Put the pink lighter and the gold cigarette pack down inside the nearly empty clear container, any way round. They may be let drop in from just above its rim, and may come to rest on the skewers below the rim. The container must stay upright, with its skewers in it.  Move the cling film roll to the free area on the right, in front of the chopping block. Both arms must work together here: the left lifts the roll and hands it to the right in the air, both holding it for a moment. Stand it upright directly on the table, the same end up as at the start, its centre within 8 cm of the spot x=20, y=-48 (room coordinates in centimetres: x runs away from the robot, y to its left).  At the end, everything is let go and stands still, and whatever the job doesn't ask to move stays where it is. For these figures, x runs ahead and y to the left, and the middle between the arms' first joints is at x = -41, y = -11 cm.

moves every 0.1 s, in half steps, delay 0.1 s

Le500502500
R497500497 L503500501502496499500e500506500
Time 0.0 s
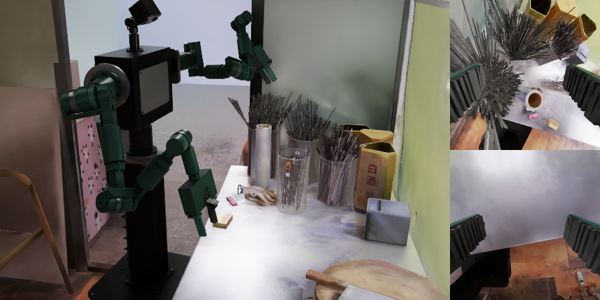C521 R486695578523597495462504408080e422672581 L555622793555582483522466409080e522605755

R497500497 L503500503505492502500e497514499
L504500505508490504500e498520501
L504500505510488503500e496526501
L504500505511486502500e494534500
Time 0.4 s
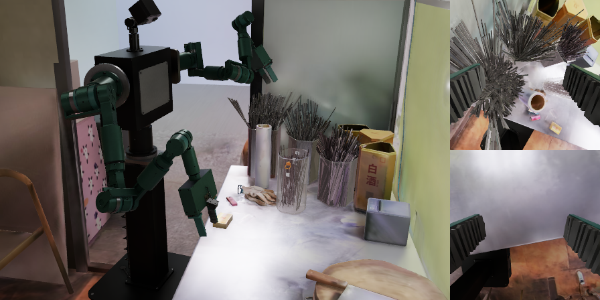C521 R486695578523597495462504408080e422672581 L556622795554584492530472409080e521610755

L506500504514484503500e492540501
L507500502518482502500e490546502
L508502497520480501500e486552503
L505504492522478501500e484554504
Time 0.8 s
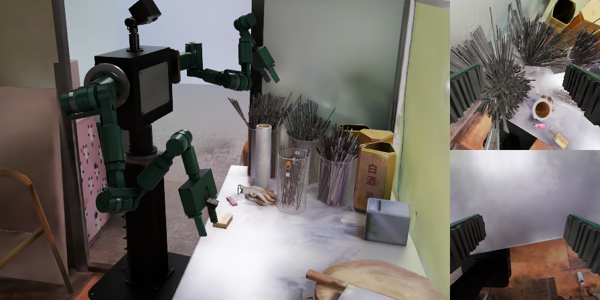C521 R486695578524597495462504408080e422672581 L557622795552585511543485411080e519619756

L505506485523478498500e481556505
L504508482522480496500e477558506
L502512476524480495500e475558507
L502516470523480494500e471560508
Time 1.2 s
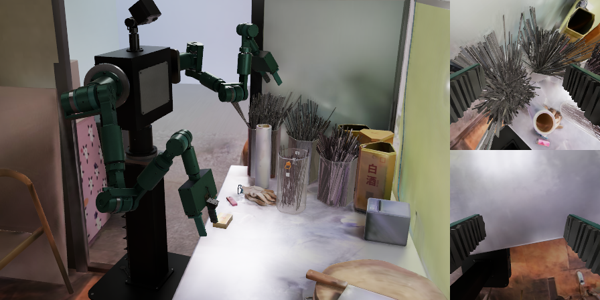C521 R486695578524597495462504408080e422672581 L558624791550579534557499418080e514631757

L500522466524482489500e468560512
L496528461523484487500e466562512
L493534458523486487500e464558513
L490536457522486485500e462554514
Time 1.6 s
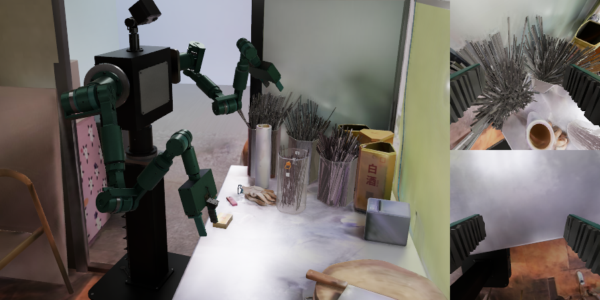C521 R486695578524597495462504408080e422672581 L558629783551567554568506427080e507643759

L486542456522488484500e461552514
L482546456519492482500e459550515
L480548456517496483500e459546515
L479550459515496484500e459542515
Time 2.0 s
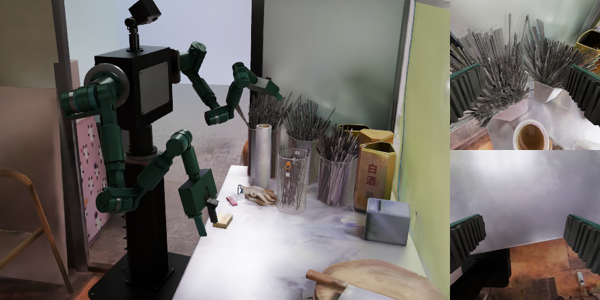C521 R486695578524597495462504408080e422672581 L554638774555551566574507433080e499654763

L475550462515498482500e461538514
L472550465513500483500e461534516
L474548469510500486500e465530515
L476544475508502486500e468524512
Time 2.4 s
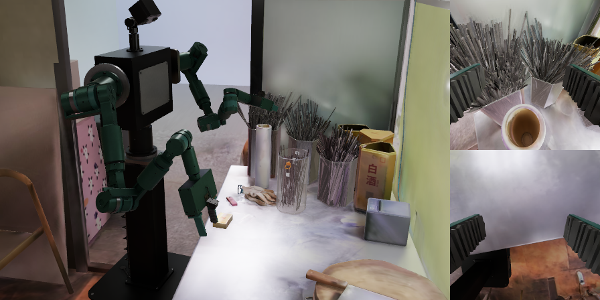C521 R486695578524597495462504408080e422672581 L549648766560536571576504435080e491661766

L475540479507502489500e471522513
L479534482505502490500e474518510
L483526487503502490500e479514508
L488518491502502495500e487510505
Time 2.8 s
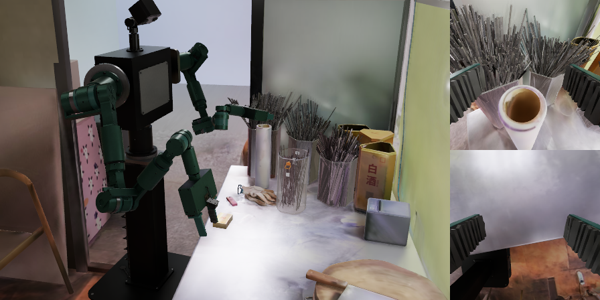C521 R486695578524597495462504408080e422672581 L544655763564528572575501433080e486665768

L493510494e492504503
L497504497e498502501
hold
hold
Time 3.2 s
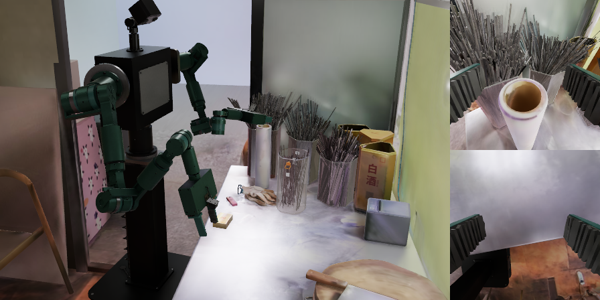C521 R486695578524597495462504408080e422672581 L544657762564527571574501433080e484666768

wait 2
L504514505493500505500e503502503
L509546514478498521500e510504509
L513578519463498537500e516506515
L510588516454500542500e520510520
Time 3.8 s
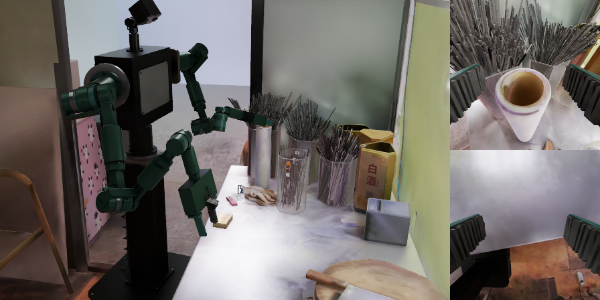C521 R486695578524597495462504408080e422672581 L545666764559547566574502433080e486666770

L503576508456500537500e518508519
L499546503470500524500e511506513
L500516500488500509500e504502505
hold
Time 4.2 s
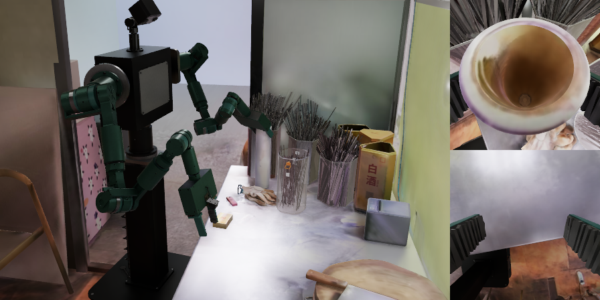C521 R486695578524597495462504408080e422672581 L545677765548570553574501432080e488668773

hold
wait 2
L500500500500500500494
L500500500500500500494
L500500500500500500488
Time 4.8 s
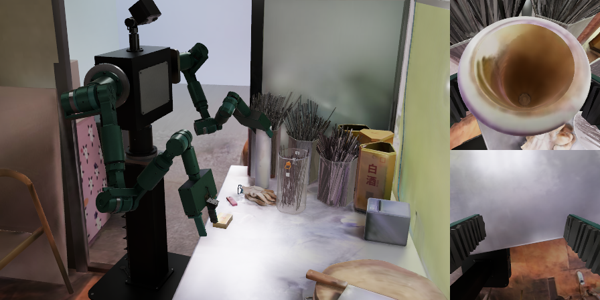C521 R486695578524597495462504408080e422672581 L545677765548570553574501433074e488668773

L500500500500500500488
L500500500500500500488
L500500500500500500494
L500500500500500500494
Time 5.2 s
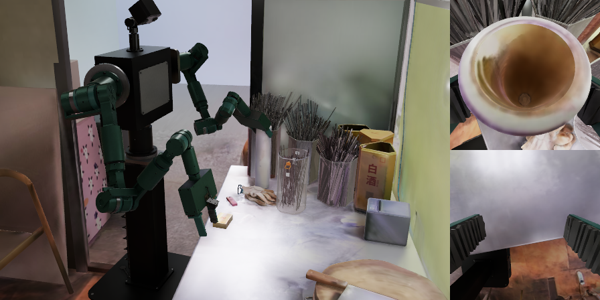C521 R486695578524597495462504408080e422672581 L545677765548570553574501433071e488668773

L500500500500500500494
L500500500500500500504
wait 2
L502492495498504501500e503496497
L511468483498512501500e508486486
L518442472500522500500e514476476
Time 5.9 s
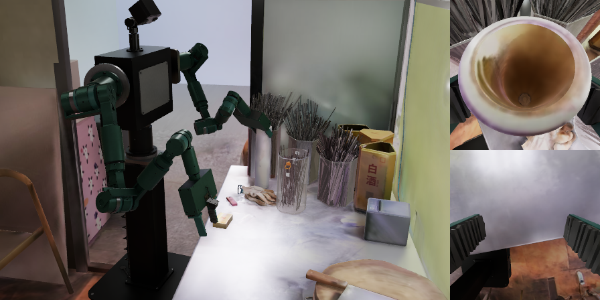C521 R486695578524597495462504408080e422672581 L546675764549571551571502430071e489666771

L521426469499526498500e517470470
L518430472499522498500e515470471
L510452481499514498500e511478479
L505480492499506498500e505490492
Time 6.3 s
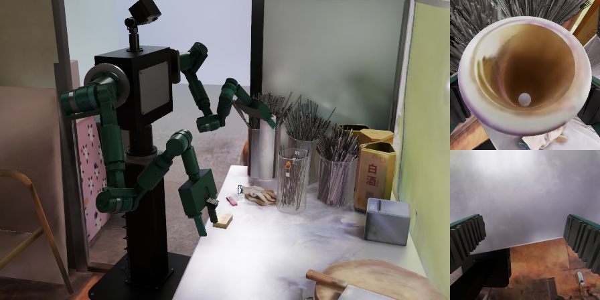C521 R486695578524597495462504408080e422672581 L550662758556571543559501420071e492662767

L501496497
hold
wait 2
L500498489498506501500e502498499
L502494459496524501500e502498499
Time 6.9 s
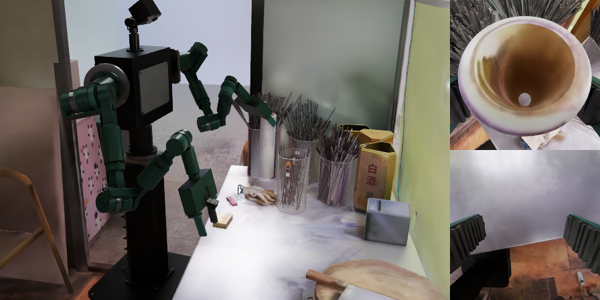C521 R486695578524597495462504408080e422672581 L549661757557571541558501418071e492661766

L498490418496546501500e499498498
L483486385496566499500e497498497
L462482363497578499500e497498497
L441484356499582498500e496496495
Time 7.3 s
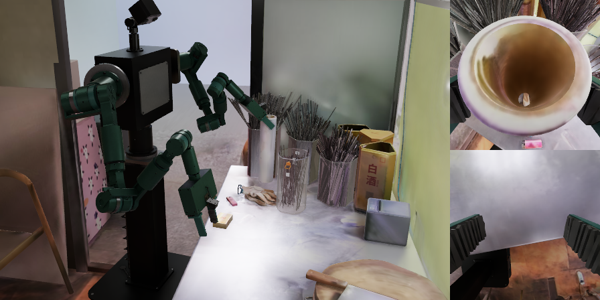C521 R486695578524597495462504408080e422672581 L546659734569572510516499401071e492660766

L420486363501582497500e497498497
L410490382503574497500e497498497
L419494413504558499500e497498497
L447498449502536499500e497500499
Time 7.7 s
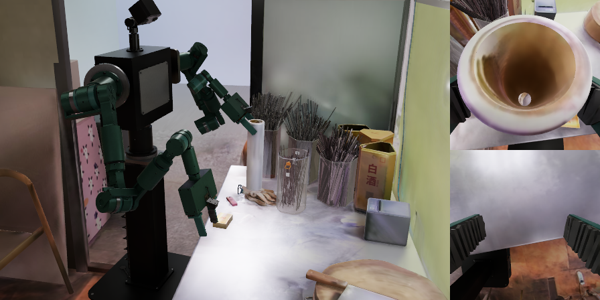C521 R486695578524597495462504408080e422672581 L529657710565571475464501407071e491660765

L480500482500514500500e500500500
L497500497
hold
hold
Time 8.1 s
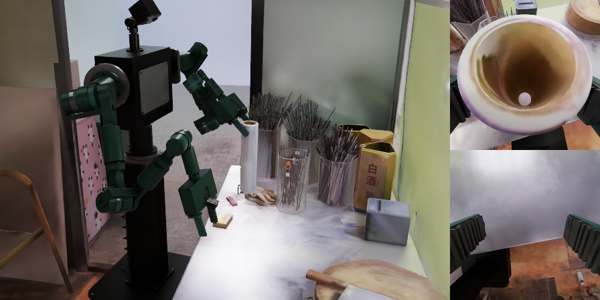C521 R486695578524597495462504408080e422672581 L526657707564571471458501409071e491660765

hold
R506502504500496500500e501500502
R518506521503484497500e500502506
R534514547505470492500e498506511
R547518575508458486500e496510518
R556522601511446483500e497512522
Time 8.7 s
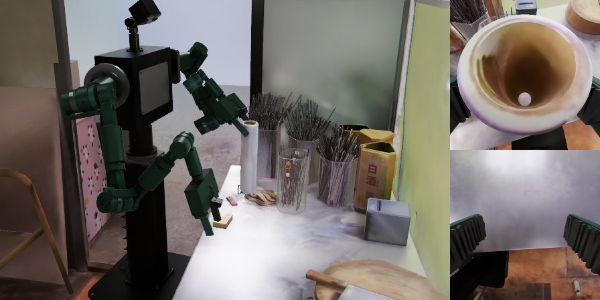C521 R493697587529596503482509402080e421673583 L526657707564571471458501409071e491660765

R563520626516438479500e497512527
R563514649518436474500e496514531
R558506668522434466500e493516534
R550496682524434461500e492516537
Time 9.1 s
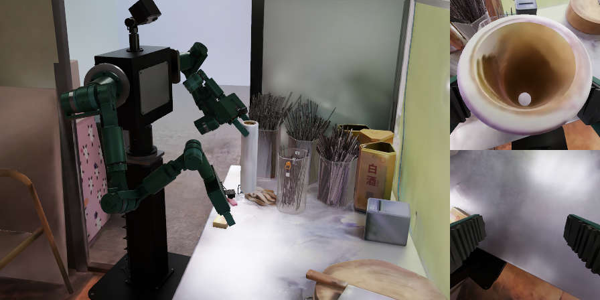C521 R506700618540586532533519407080e421676589 L526656707564571471458501409071e491660765

R541484687528440460500e493516539
R533470688529446457500e495514540
R524458681531454457500e493512539
R516450667533464456500e493512539
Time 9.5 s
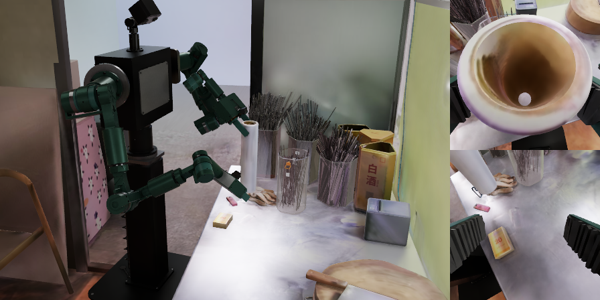C521 R514694657544562565573518434080e419679597 L526656707564571471458501409071e491660765

R512448649532472459500e490512538
R509450629529480464500e493508534
R510452607524488468500e495508532
R508458586522494473500e494506530
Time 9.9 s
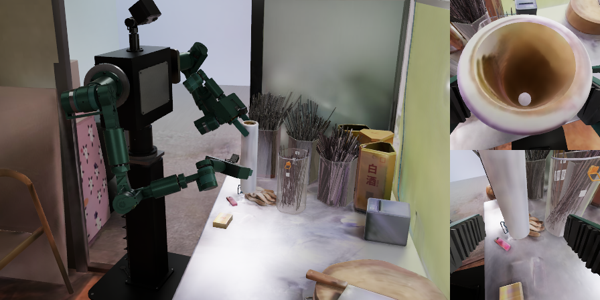C521 R516684685546534582586506449080e418681604 L526656707564571471458501409071e491660765

R506466568518498479500e494506524
R506474551513500484500e494504519
R505482537509502490500e497502514
R503492520506502493500e496502508
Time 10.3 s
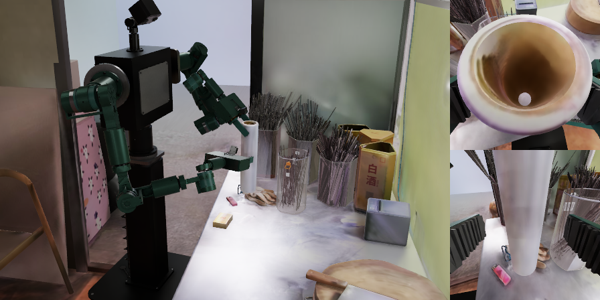C521 R518678696549519585586501450080e417681608 L526656707564571471458501409071e491660765

R501498508e499500503
hold
hold
hold
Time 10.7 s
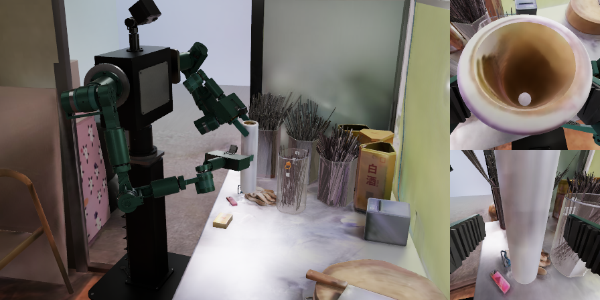C521 R518678697550517585586500449080e418681611 L526656707564571471458501409071e491660765

hold
R514502514e511498513
R539512549e534492547
R555514580e550484571
R541506572e541484560
R517498534e519492527
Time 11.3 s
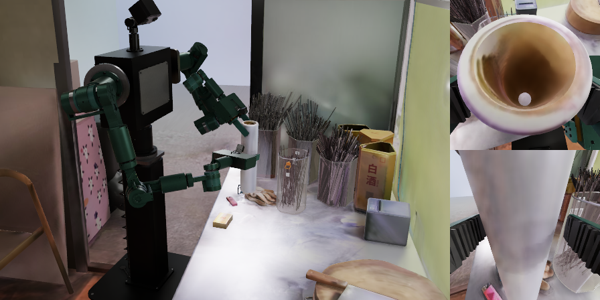C521 R526681710549517585586500450080e423680618 L526656707564571471458501409071e491660765

R503498508
hold
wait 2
R500500500500500500494
R500500500500500500494
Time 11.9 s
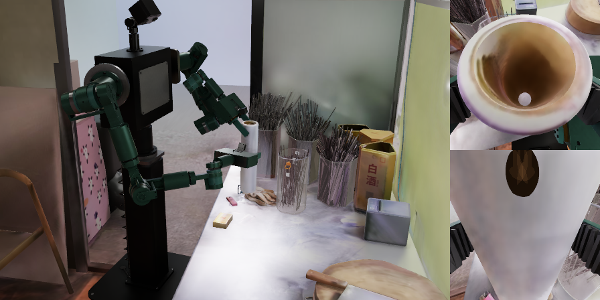C521 R526680711549517585586500450077e425679621 L526656707564571471458501409071e491660765

R500500500500500500488
R500502500500500500488
R500500500500500500488
R500500500500500500494
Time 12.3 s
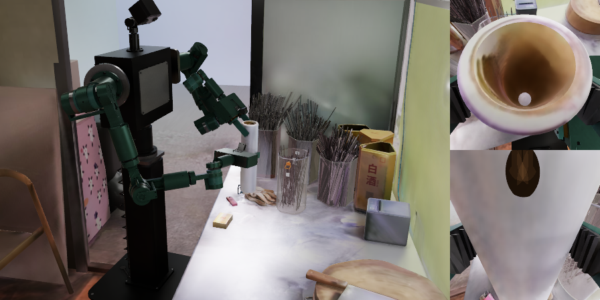C521 R526680711549517585586500450070e425679621 L526656707564571471458501409071e491660765

R500500500500500500494
R500500500500500500494
R500500500500500500504
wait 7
L500500500500500500514
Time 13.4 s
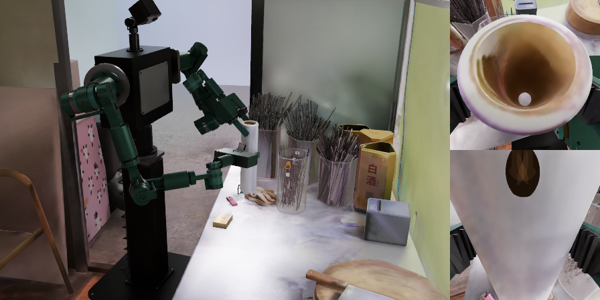C521 R526680711549517585586500450070e425679621 L526656707564571471458501409071e491660765

L500500500500500500510
L500500500500500500506
R500496500
hold
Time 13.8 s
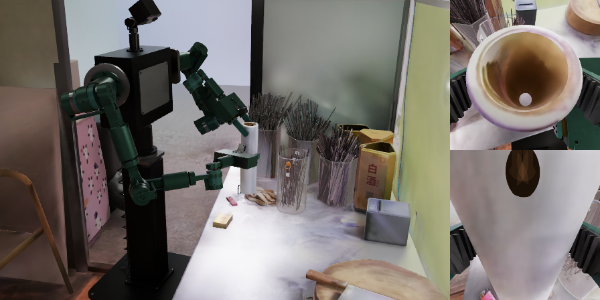C521 R526682711549518585586500450070e425679621 L526656707564571471458501409080e492659764

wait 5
L503456497494506489500e512486491
L503378497486516473500e533456475
L500364500485516469500e536448470
L500430500492506484500e517470483
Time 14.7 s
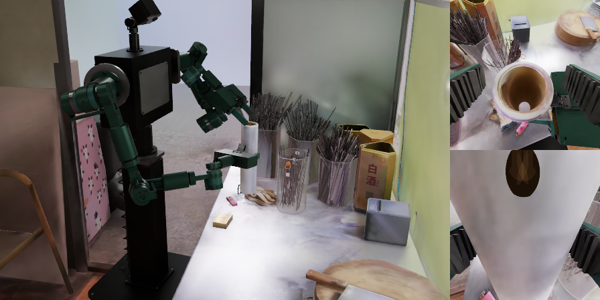C521 R526682711549518585586500450070e425679621 L527637706571558460450500413080e495655762

L500486500
hold
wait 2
R511502483501504502500e497502497
R537510438503518503500e488506490
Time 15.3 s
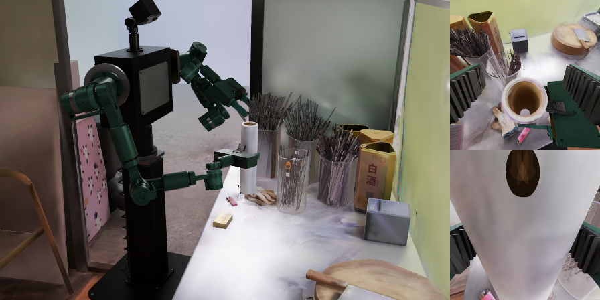C521 R527681710550518585586501449070e423680620 L527635707571557459450500413080e497652760

R565522376506536504500e470514483
R580534313506550504500e457518475
R579544258506560504500e448520468
R564550215504568505500e442518464
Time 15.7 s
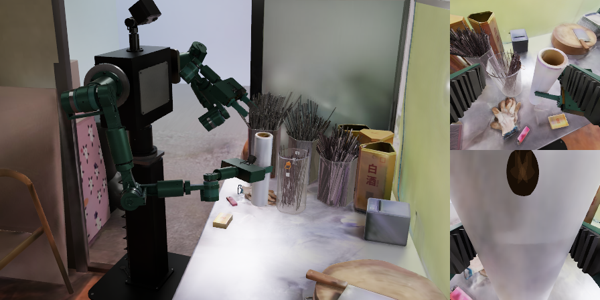C521 R543687672576516563563506423070e416682616 L527635707571557459450500413080e497652760

R536550191499570504500e439516463
R502544186494568502500e439514463
R475532205492562501500e442510464
R458518247491552499500e450506467
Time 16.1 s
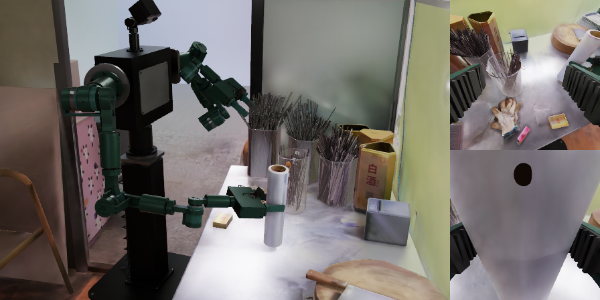C521 R546696607597518519518504402070e405685609 L527635707571557459450500413080e497652760

R456506310491538499500e463502475
R468502388494522500500e477502485
R487502458498508501500e492500495
R497502492
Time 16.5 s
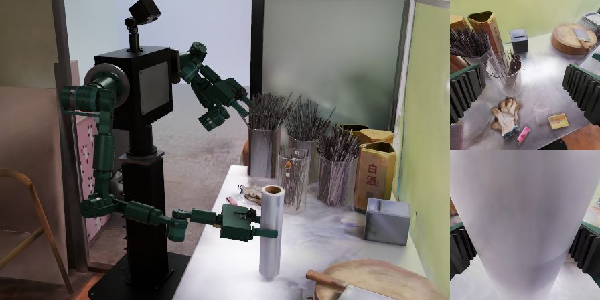C521 R539697580598518499499500400070e399686605 L527635707571557459450500413080e497652760

hold
hold
hold
R500504500
R500508500
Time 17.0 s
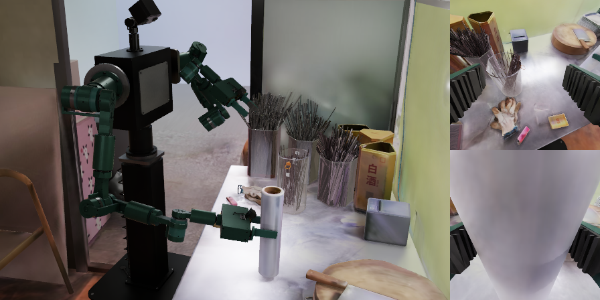C521 R539697581598518500500501400070e399686605 L527635707571557459450500413080e497652760

R500508500
R500508500
R500508500
R500506500
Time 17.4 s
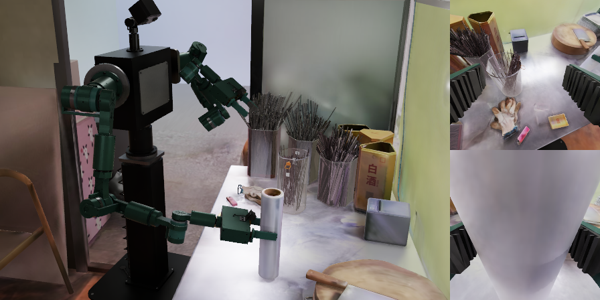C521 R539699581598518500500501400070e399686605 L527635707571557459450500413080e497652760

R502506499
R500506500
R500504500
R500504500
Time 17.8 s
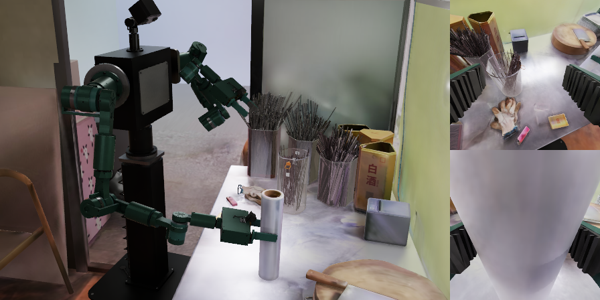C521 R539700581598518500500501400070e399686606 L527635707571557459450500413080e497652760

R500504500
R500504500
R500506500
R500506500
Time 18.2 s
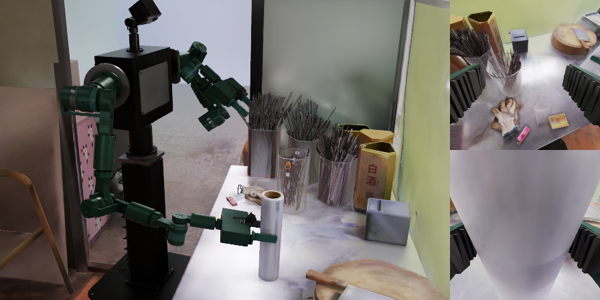C521 R539701581598518500500500400070e399686606 L527635707571557459450500413080e497652760

R500504500
R500506500
R500506500
R500506500
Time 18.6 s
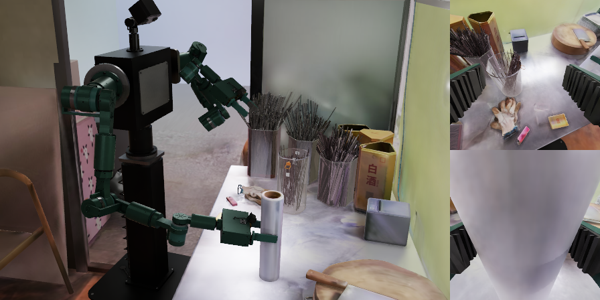C521 R539701581598517500500500400070e400686607 L527635707571557459450500413080e497652760

hold
hold
hold
hold
R500502500500500500514
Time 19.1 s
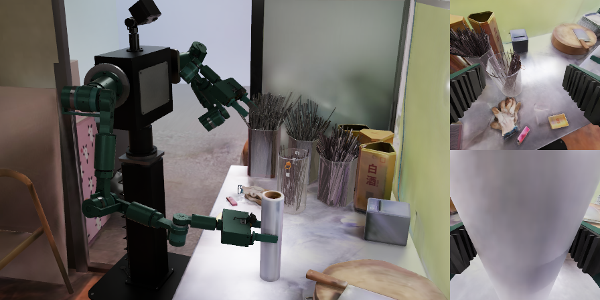C521 R540701580599517500500500400070e400686607 L527635707571557459450500413080e497652760

R500500500500500500511
R498500501500500500507
hold
hold
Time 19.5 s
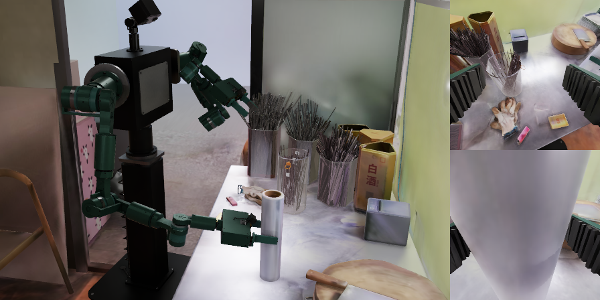C521 R539701581598517500500501400080e399686607 L527635707571557459450500413080e497652760

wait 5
R487498500e489502506
R451490499501500497500e459508521
R409486497e425510534
R385486495e408506540
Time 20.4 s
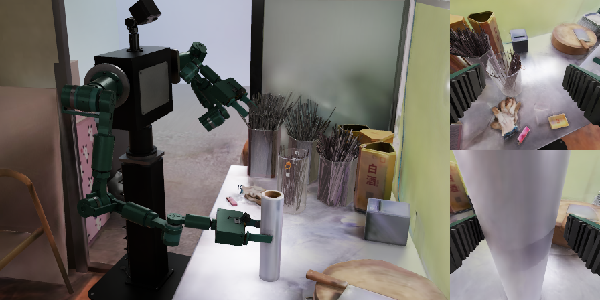C521 R529698580599516500500501400080e392687611 L527635707571557459450500413080e497652760

R390488496499500503500e414502538
R423494498e441498526
R468498499e474498512
R494500500
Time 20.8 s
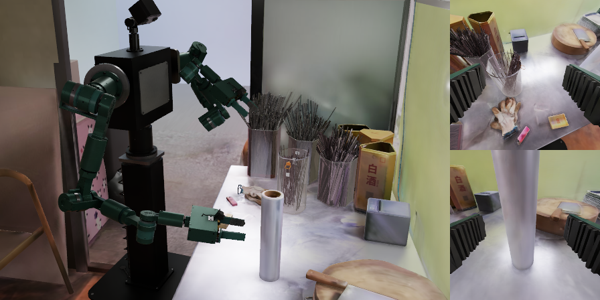C521 R513697579599517500500501400080e380687616 L527635707571557459450500413080e497652760

hold
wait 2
L502522495510504503500e499506504
L505580485529516511500e494524519
L503658480553530521500e488544536
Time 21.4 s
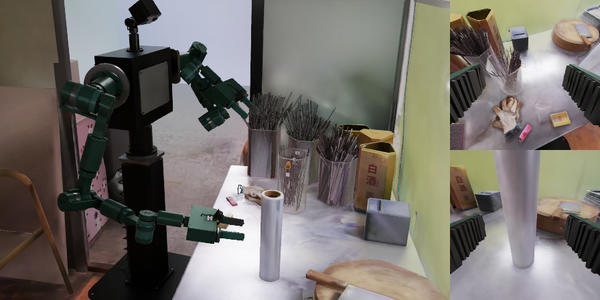C521 R513697579599517500499501400080e379687616 L527642705567563461445507417080e496655763

L491728488566542535500e483560551
L466770512567548550500e476564562
L438776540560548559500e473562565
L417748558545542560500e471554562
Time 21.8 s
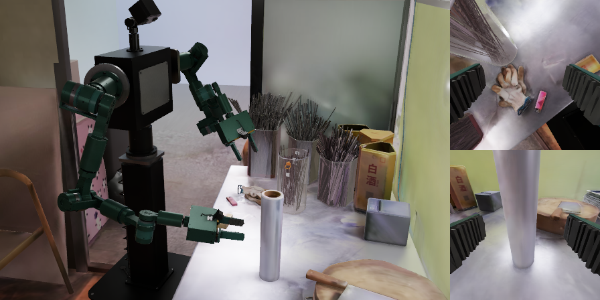C521 R513697579599517500499501400080e379687616 L520696706530594482416517449080e492666773

L416694561530530553500e474544552
L441616543515516535500e483526534
L476542517505504513500e494510513
L497508503
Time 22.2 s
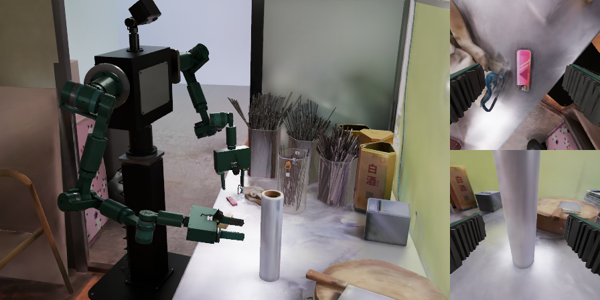C521 R513697579599517500499501400080e379687616 L508723715503600494407500463080e488673781

hold
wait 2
L500498500500500500494
L500498500500500500494
L500500500500500500488
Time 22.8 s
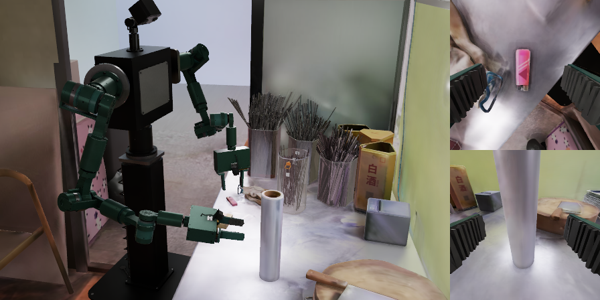C521 R513697579599517500499501400080e379687616 L508723715503600494407500463074e488673781

L500500500500500500488
L500500500500500500488
L500500500500500500488
L500500500500500500488
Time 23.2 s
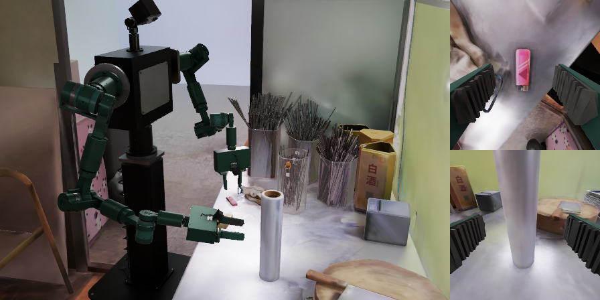C521 R513697579599517500499501400080e379687616 L508723715503600494407500463053e488673781

L500500500500500500488
L500500500500500500491
hold
hold
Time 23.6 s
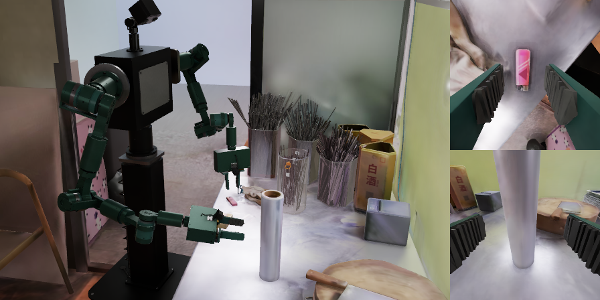C521 R513697579599517500499501400080e379687616 L508723715503600494407500463040e487673781

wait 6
L504520494498498501500e484504497
L512568487e449514493
L508608497e424518491
L495594504502500499500e434514494
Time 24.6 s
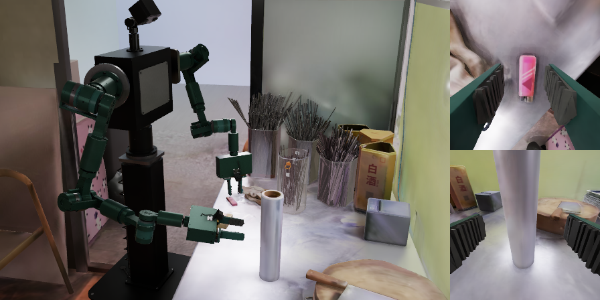C521 R513697579599517500499501400080e379687616 L511735714503600493407500462040e482674780

L491544505e470506498
L496508499
hold
hold
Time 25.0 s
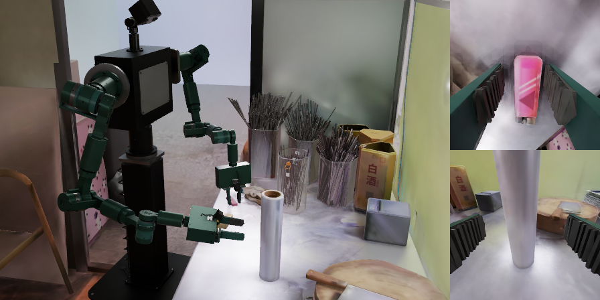C521 R513697579599517500499501400080e379687616 L510741715503600494407501462040e475676780

hold
L500500500500500500493
L500500500500500500493
L502500499500500500487
L500500500500500500487
L500500500500500500487
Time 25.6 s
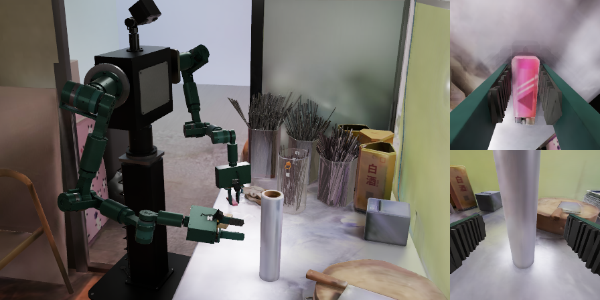C521 R513697579599517500499501400080e379687616 L510741715503600494407501462025e475676780

L500500500500500500487
L500500500500500500493
L500500500500500500493
L500500500500500500493
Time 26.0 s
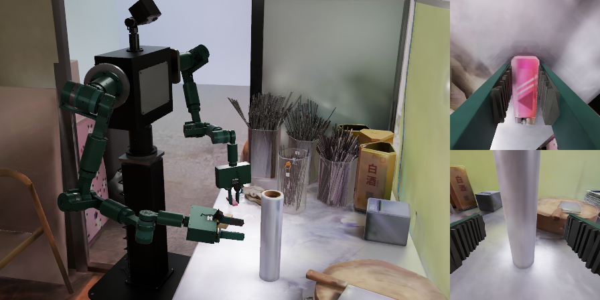C521 R513697579599517500499501400080e379687616 L510741715503600494407501462025e475676780

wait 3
L505490492496500501490e504498499
L518462472485502499490e508498497
L536424448471502498490e511496494
L554388433460502495490e516492490
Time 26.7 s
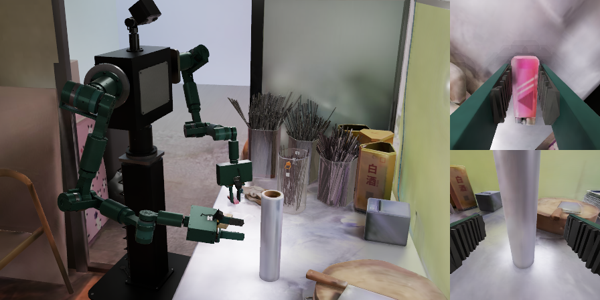C521 R513697579599517500499501400080e379687616 L513733709503599483407497463025e477675779

L572356429452502490490e519490489
L582330440446500486490e521490488
L589310459444498482490e520490486
L592304483445498478490e520488486
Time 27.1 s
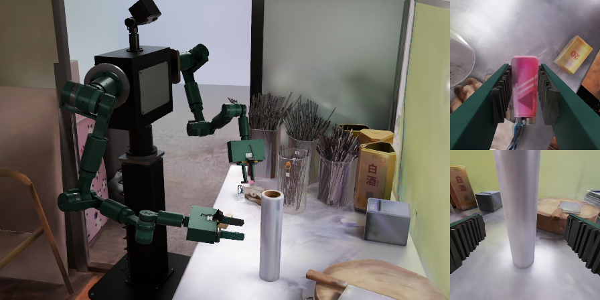C521 R513697579599517500499501400080e379687616 L530698696512584447406492466025e480673777

L588310506448496474490e519490489
L575326526454494474490e517490489
L560354536461492476490e514492491
L545392535472494481490e508494493
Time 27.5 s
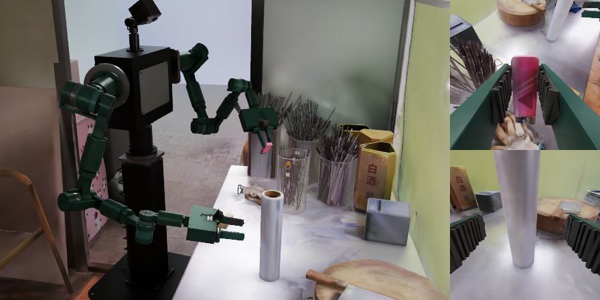C521 R513697579599517500499501400080e379687616 L546661700528558423407498464025e484671775

L525438523483496489490e507496495
L509476507494498496490e504498499
L501496502
hold
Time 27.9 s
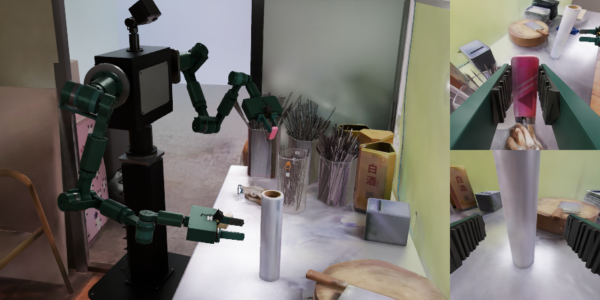C521 R513697579599517500499501400080e379687616 L550654703532551420407500463025e485671774

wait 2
L530508502498492501490e499498496
L596532507498474501490e493496488
L635560514500464500490e489492483
L605554515502472499490e492494484
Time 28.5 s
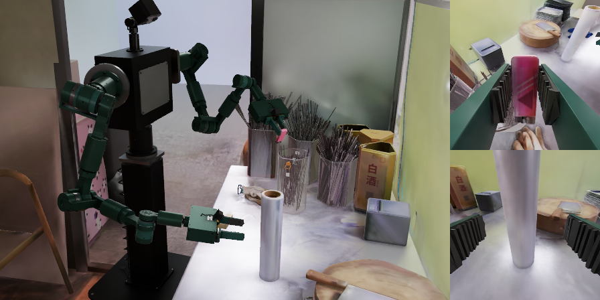C521 R513697579599517500499501400080e379687616 L567660705545550426414500448025e484670773

L543526508502488499490e497496492
L509504501
hold
hold
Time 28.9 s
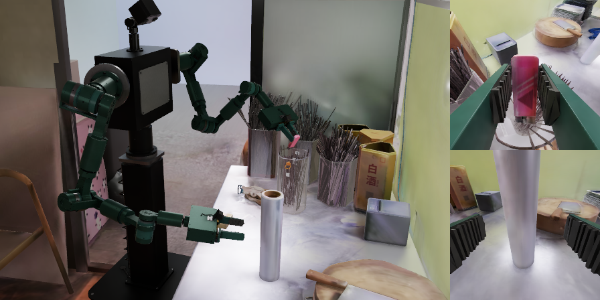C521 R513697579599517500499501400080e379687616 L573664706549551429417501444025e483670772

hold
L500500500500500500540
L500500500500500500540
L500500500500500500540
L500500500500500500536
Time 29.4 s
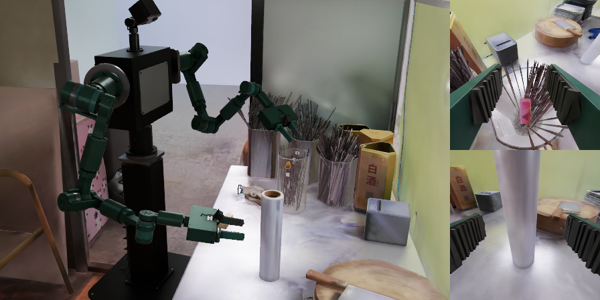C521 R513697579599517500499501400080e379687616 L573664706549551429417501444055e483670772

L500500500500500500525
L500500500500500500513
hold
hold
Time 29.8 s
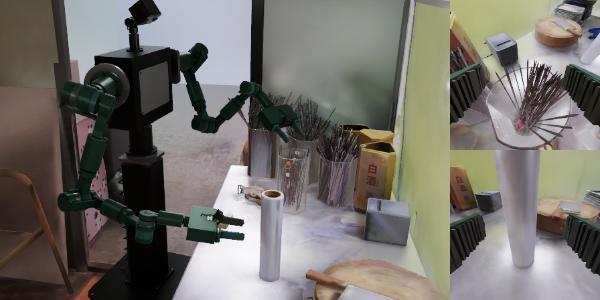C521 R513697579599517500499501400080e379687616 L573664706549551429417501444080e483670772

hold
hold
hold
hold
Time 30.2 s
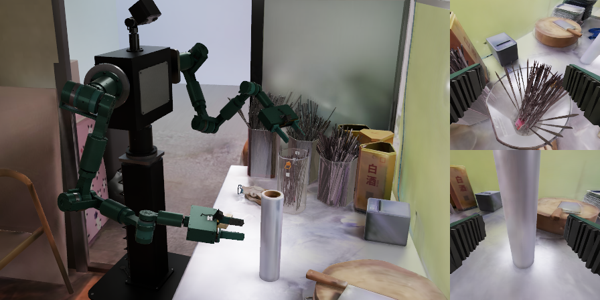C521 R513697579599517500499501400080e379687616 L573664706549551429417501444080e483670771

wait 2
L498494505503498501500e504498501
L492480524507492502500e508496499
L486462550513484500500e515494499
L479446571515474501500e518490498
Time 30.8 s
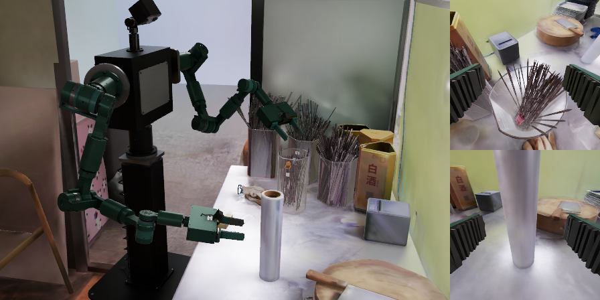C521 R513697579599517500499501400080e379687616 L570659711552554434421503439080e485669771

L473436589513464502500e522488496
L466432598507458502500e523486498
L457438599499456503500e523488498
L456450589494460502500e518490498
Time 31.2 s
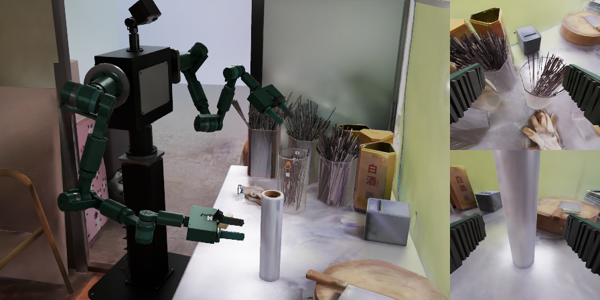C521 R513697579599517500499501400080e379687616 L563646731568558455442505419079e489666770

L462466569492468503500e514490497
L475480541492480503500e508494499
L491492516498492501500e503498501
hold
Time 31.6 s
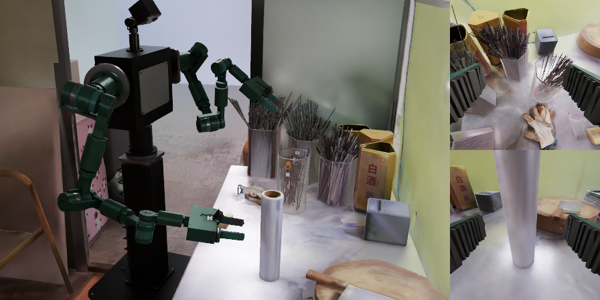C521 R513697579599517500499501400080e379687616 L558641741573558464456500410079e491665770

hold
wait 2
R507502514501496502500e504500501
R524506555501486504500e515502501
R543510612502472506500e532502501
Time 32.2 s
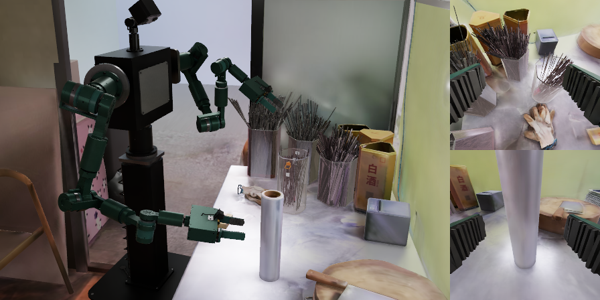C521 R516697584598518504504501400080e382687616 L558641741573558464456501410079e491665770

R552514666503458509500e548502502
R550518707503446514500e562500501
R537522734499438520500e574498498
R511526745492434524500e581494500
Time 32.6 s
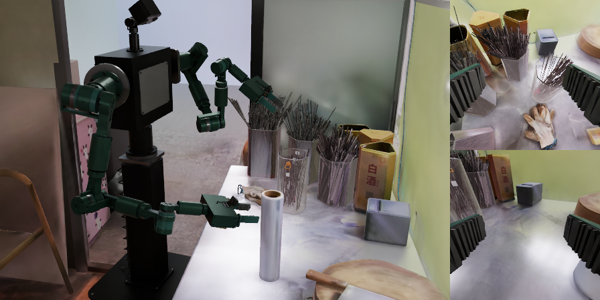C521 R525702627587528541541506409080e393687616 L558641741573558464456501410079e491665770

R482532737484430527500e585488501
R454544713475432530500e591484499
R433552672465436532500e589478497
R421560623456442531500e588474495
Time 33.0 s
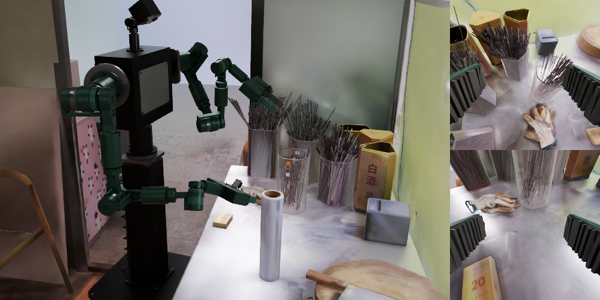C521 R516711673549554568579507439080e411684616 L558641741573558464456501410079e491665770

R423562569449452529500e583470495
R432558523443462525500e575468496
R448548485443472519500e569468496
R462536461448482515500e558470496
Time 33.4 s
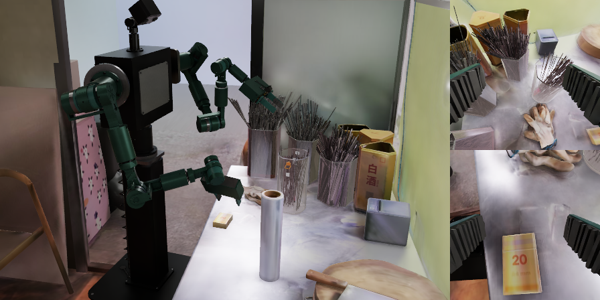C521 R501724680517585550592504462080e426678615 L558641741573558464456501410079e491665770

R478524451455488510500e547474495
R489512457465492504500e535478498
R497504474479496501500e521488499
R500502489492500501500e509494501
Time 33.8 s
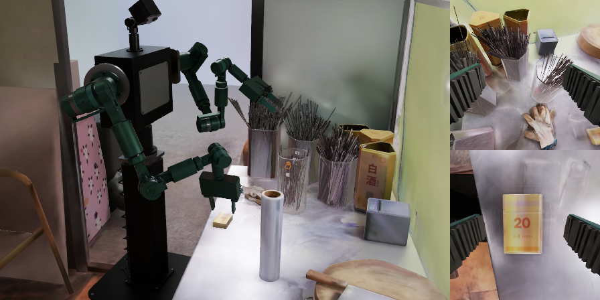C521 R498727672510596527594500467080e434674615 L558641741573558464456501410079e491665770

hold
hold
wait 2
R500524506500498500500e496502506
R499568520500494500500e488508515
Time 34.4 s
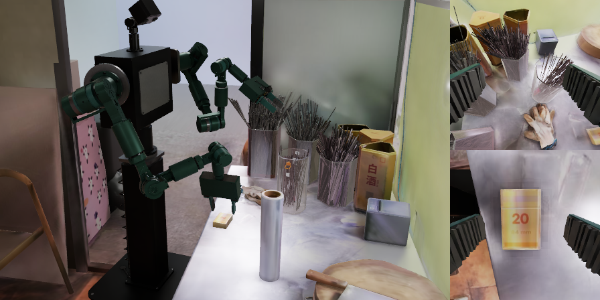C521 R498729672510596526594500467080e434674615 L558641741573558464456501410079e491665770

R495578521e485508518
R496540512e493504511
R499508504
hold
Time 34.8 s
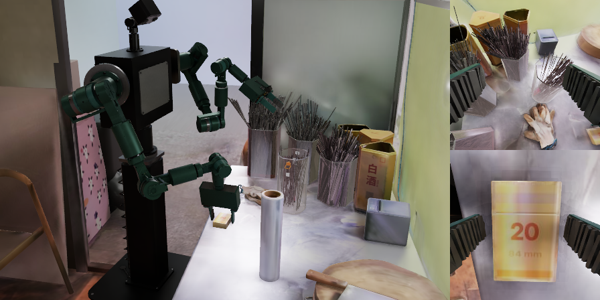C521 R497739674509596526595500469080e433675617 L558641741573558464456501410079e491665770

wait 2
R499500498500498500495
R500500500500498500495
R500500500500500500490
R500500500500500500490
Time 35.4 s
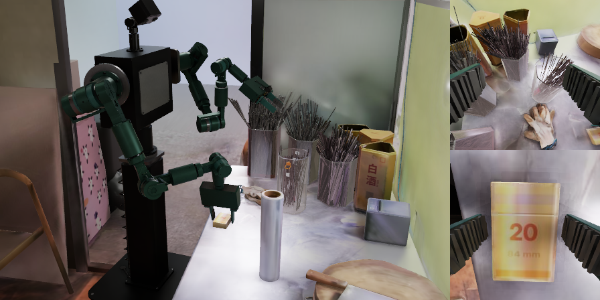C521 R497739674509596526595500469071e433675617 L558641741573558464456501410079e491665770

R502500499500500500490
R500500500500500500490
R500500500500500500490
R500500500500500500490
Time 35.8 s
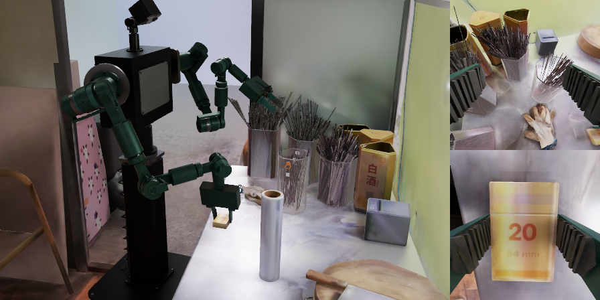C521 R497739674509596526595500469058e433675617 L558641741573558464456501410079e491665770

R499500498500500500490
R500500500500500500495
R500500500500500500495
R500500500500500500495
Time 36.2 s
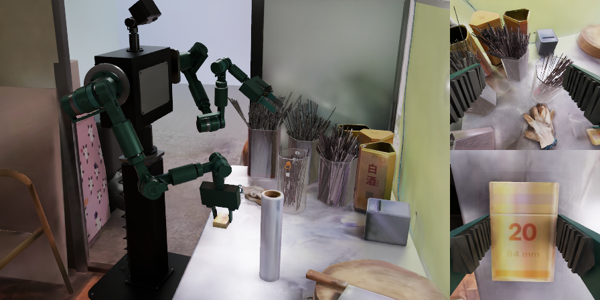C521 R498739674509596526595500469057e434674617 L558641741573558464456501410079e491665770

R500500500500500500505
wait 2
R533472514508508493500e508494499
R615392547531526474500e530482495
R697282577557542453500e554464491
R631344548539528467500e538474493
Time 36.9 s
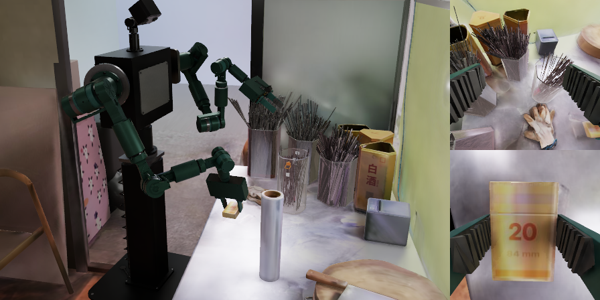C521 R520716684531584544587493452057e438671616 L558641741573558464456501410079e491665770

R627296543547528466500e541468491
R653188552573536456500e558452489
R599276532550522469500e540466494
R552322515540512477500e528474494
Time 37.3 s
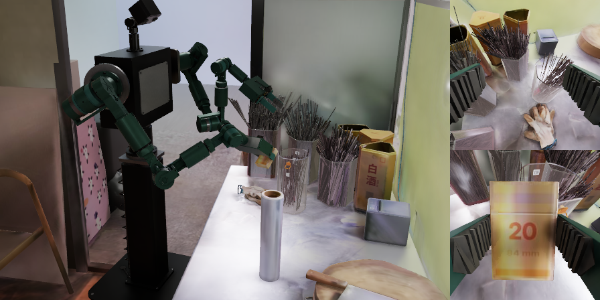C521 R544669692559553561574495433057e447664615 L558641741573558464456501410079e491665770

R541334508539512479500e525476493
R522404503521506488500e516484496
R503486501
hold
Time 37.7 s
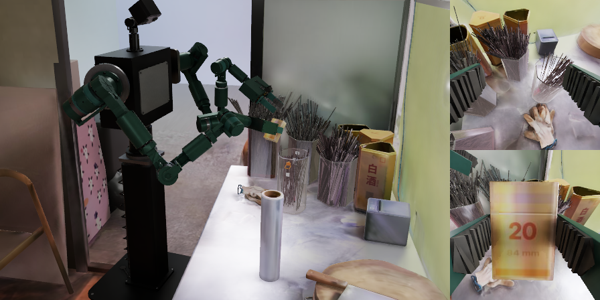C521 R549649693566537566570500429057e451661614 L558641741573558464456501410079e491665770

hold
hold
R510500503e502500506
R532500512505506496500e499502526
R557502522511512490500e495508551
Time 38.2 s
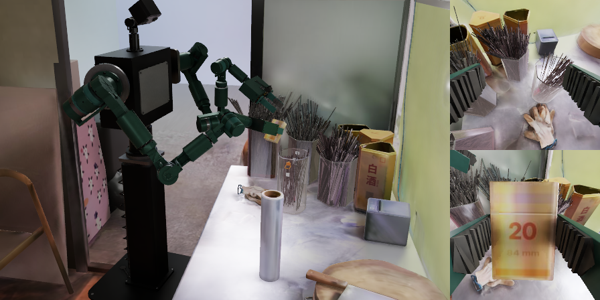C521 R552649694567535565569501428057e450661617 L558641741573558464456501410079e491665770

R573514531513516489500e490510572
R577528536513520489500e489506585
R568538541511522490500e484502589
R552548543506520493500e483498587
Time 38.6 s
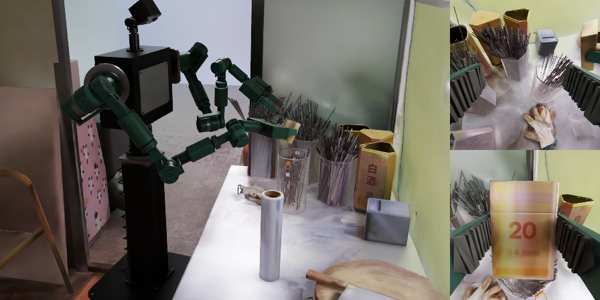C521 R568654701579523557558501419057e448662632 L558641741573558464456501410079e491665770

R535548543502516495500e484494578
R522542537501512496500e486494561
R510526526501508497500e490496538
R502510512e497498514
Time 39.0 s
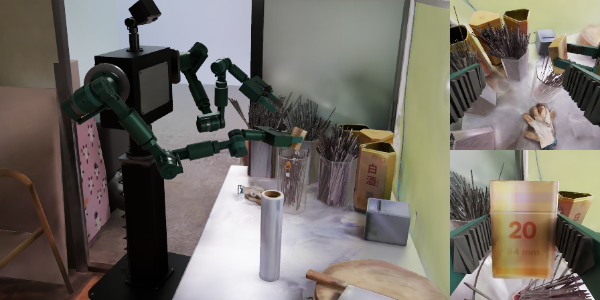C521 R573663708584521549550500414057e446661644 L558641741573558464456501410079e491665770

hold
hold
hold
hold
R500500500500500500524
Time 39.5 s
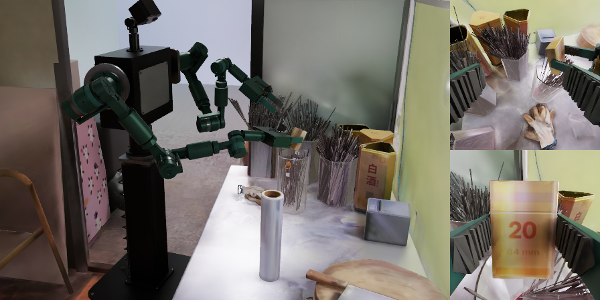C521 R573663709585520549550500413057e445661645 L558641741573558464456501410079e491665770

R500500500500500500524
R500498500500500500516
R500500500500500500505
hold
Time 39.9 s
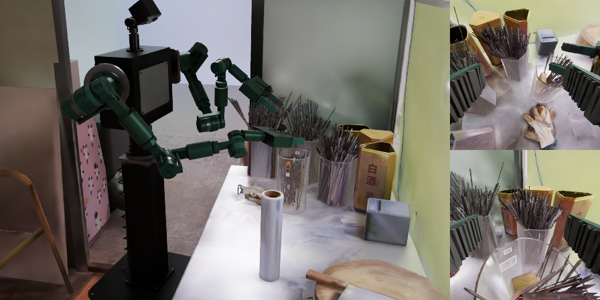C521 R574663708585520549550500413080e445661645 L558641741573558464456501410079e491665770

hold
hold
hold
hold
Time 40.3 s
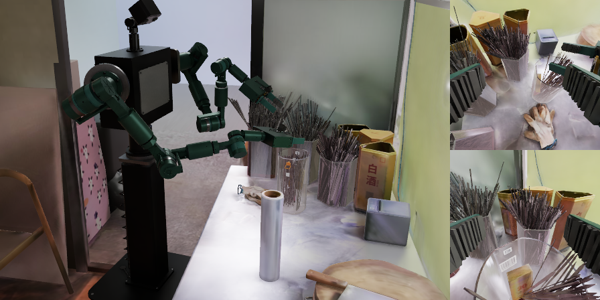C521 R574663708585520549550500413080e445661645 L558641741573558464456501410079e491665770

hold
hold
hold
hold
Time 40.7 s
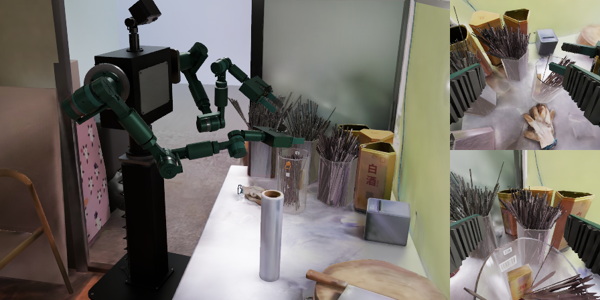C521 R574663708585520549550500413080e445662645 L558641741573558464456501410079e491665770

R498498490e496504499
R491494463503502501500e486516490
R479492431505502502500e474532475
R466492406e464542464
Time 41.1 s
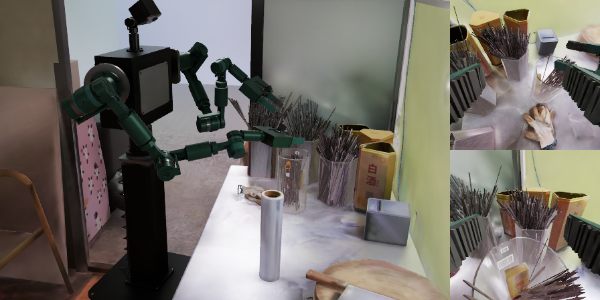C521 R571661701585520549549502413080e442665643 L558641741573558464456501410079e491665770

R453490394e457546458
R442490395e453544458
R438492408497500499500e454540462
R443494431496500499500e461530470
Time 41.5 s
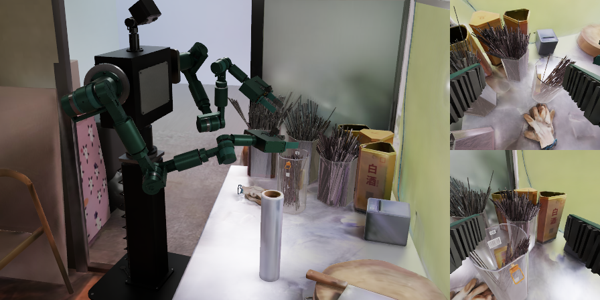C521 R560658680585519549549502413080e434673636 L558641741573558464456501410079e491665770

R462498461e476518481
R486500484e491506493
hold
hold
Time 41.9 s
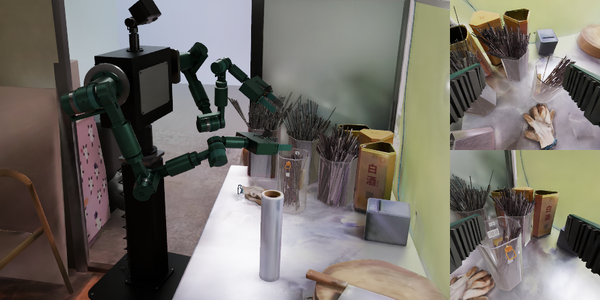C521 R556658675585520548549500413080e430676632 L558641741573558464456501410079e491665770

hold
hold
hold
hold
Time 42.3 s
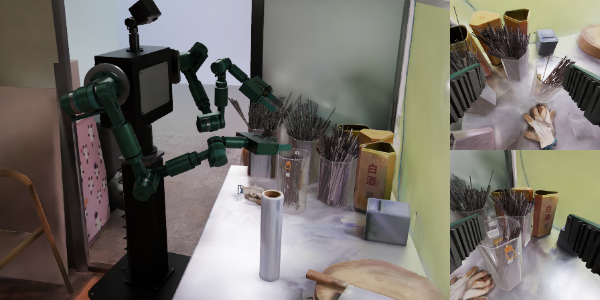C521 R556658675585520548549500413080e430676632 L558641741573558464456501410079e491665770

hold
hold
hold
hold
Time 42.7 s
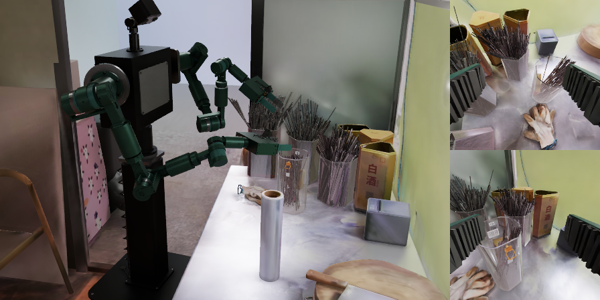C521 R556658675585520548549500413080e430676632 L558641741573558464456501410079e491665770

hold
hold
hold
hold
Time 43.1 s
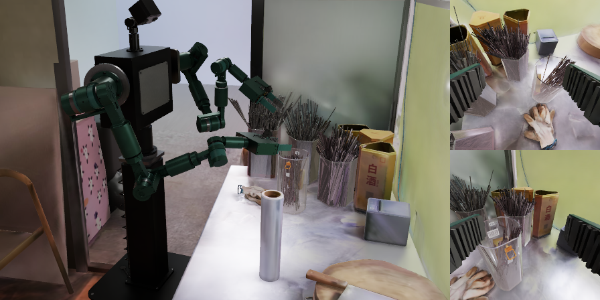C521 R556658675585520548549500413080e430676632 L558641741573558464456501410079e491665770

done
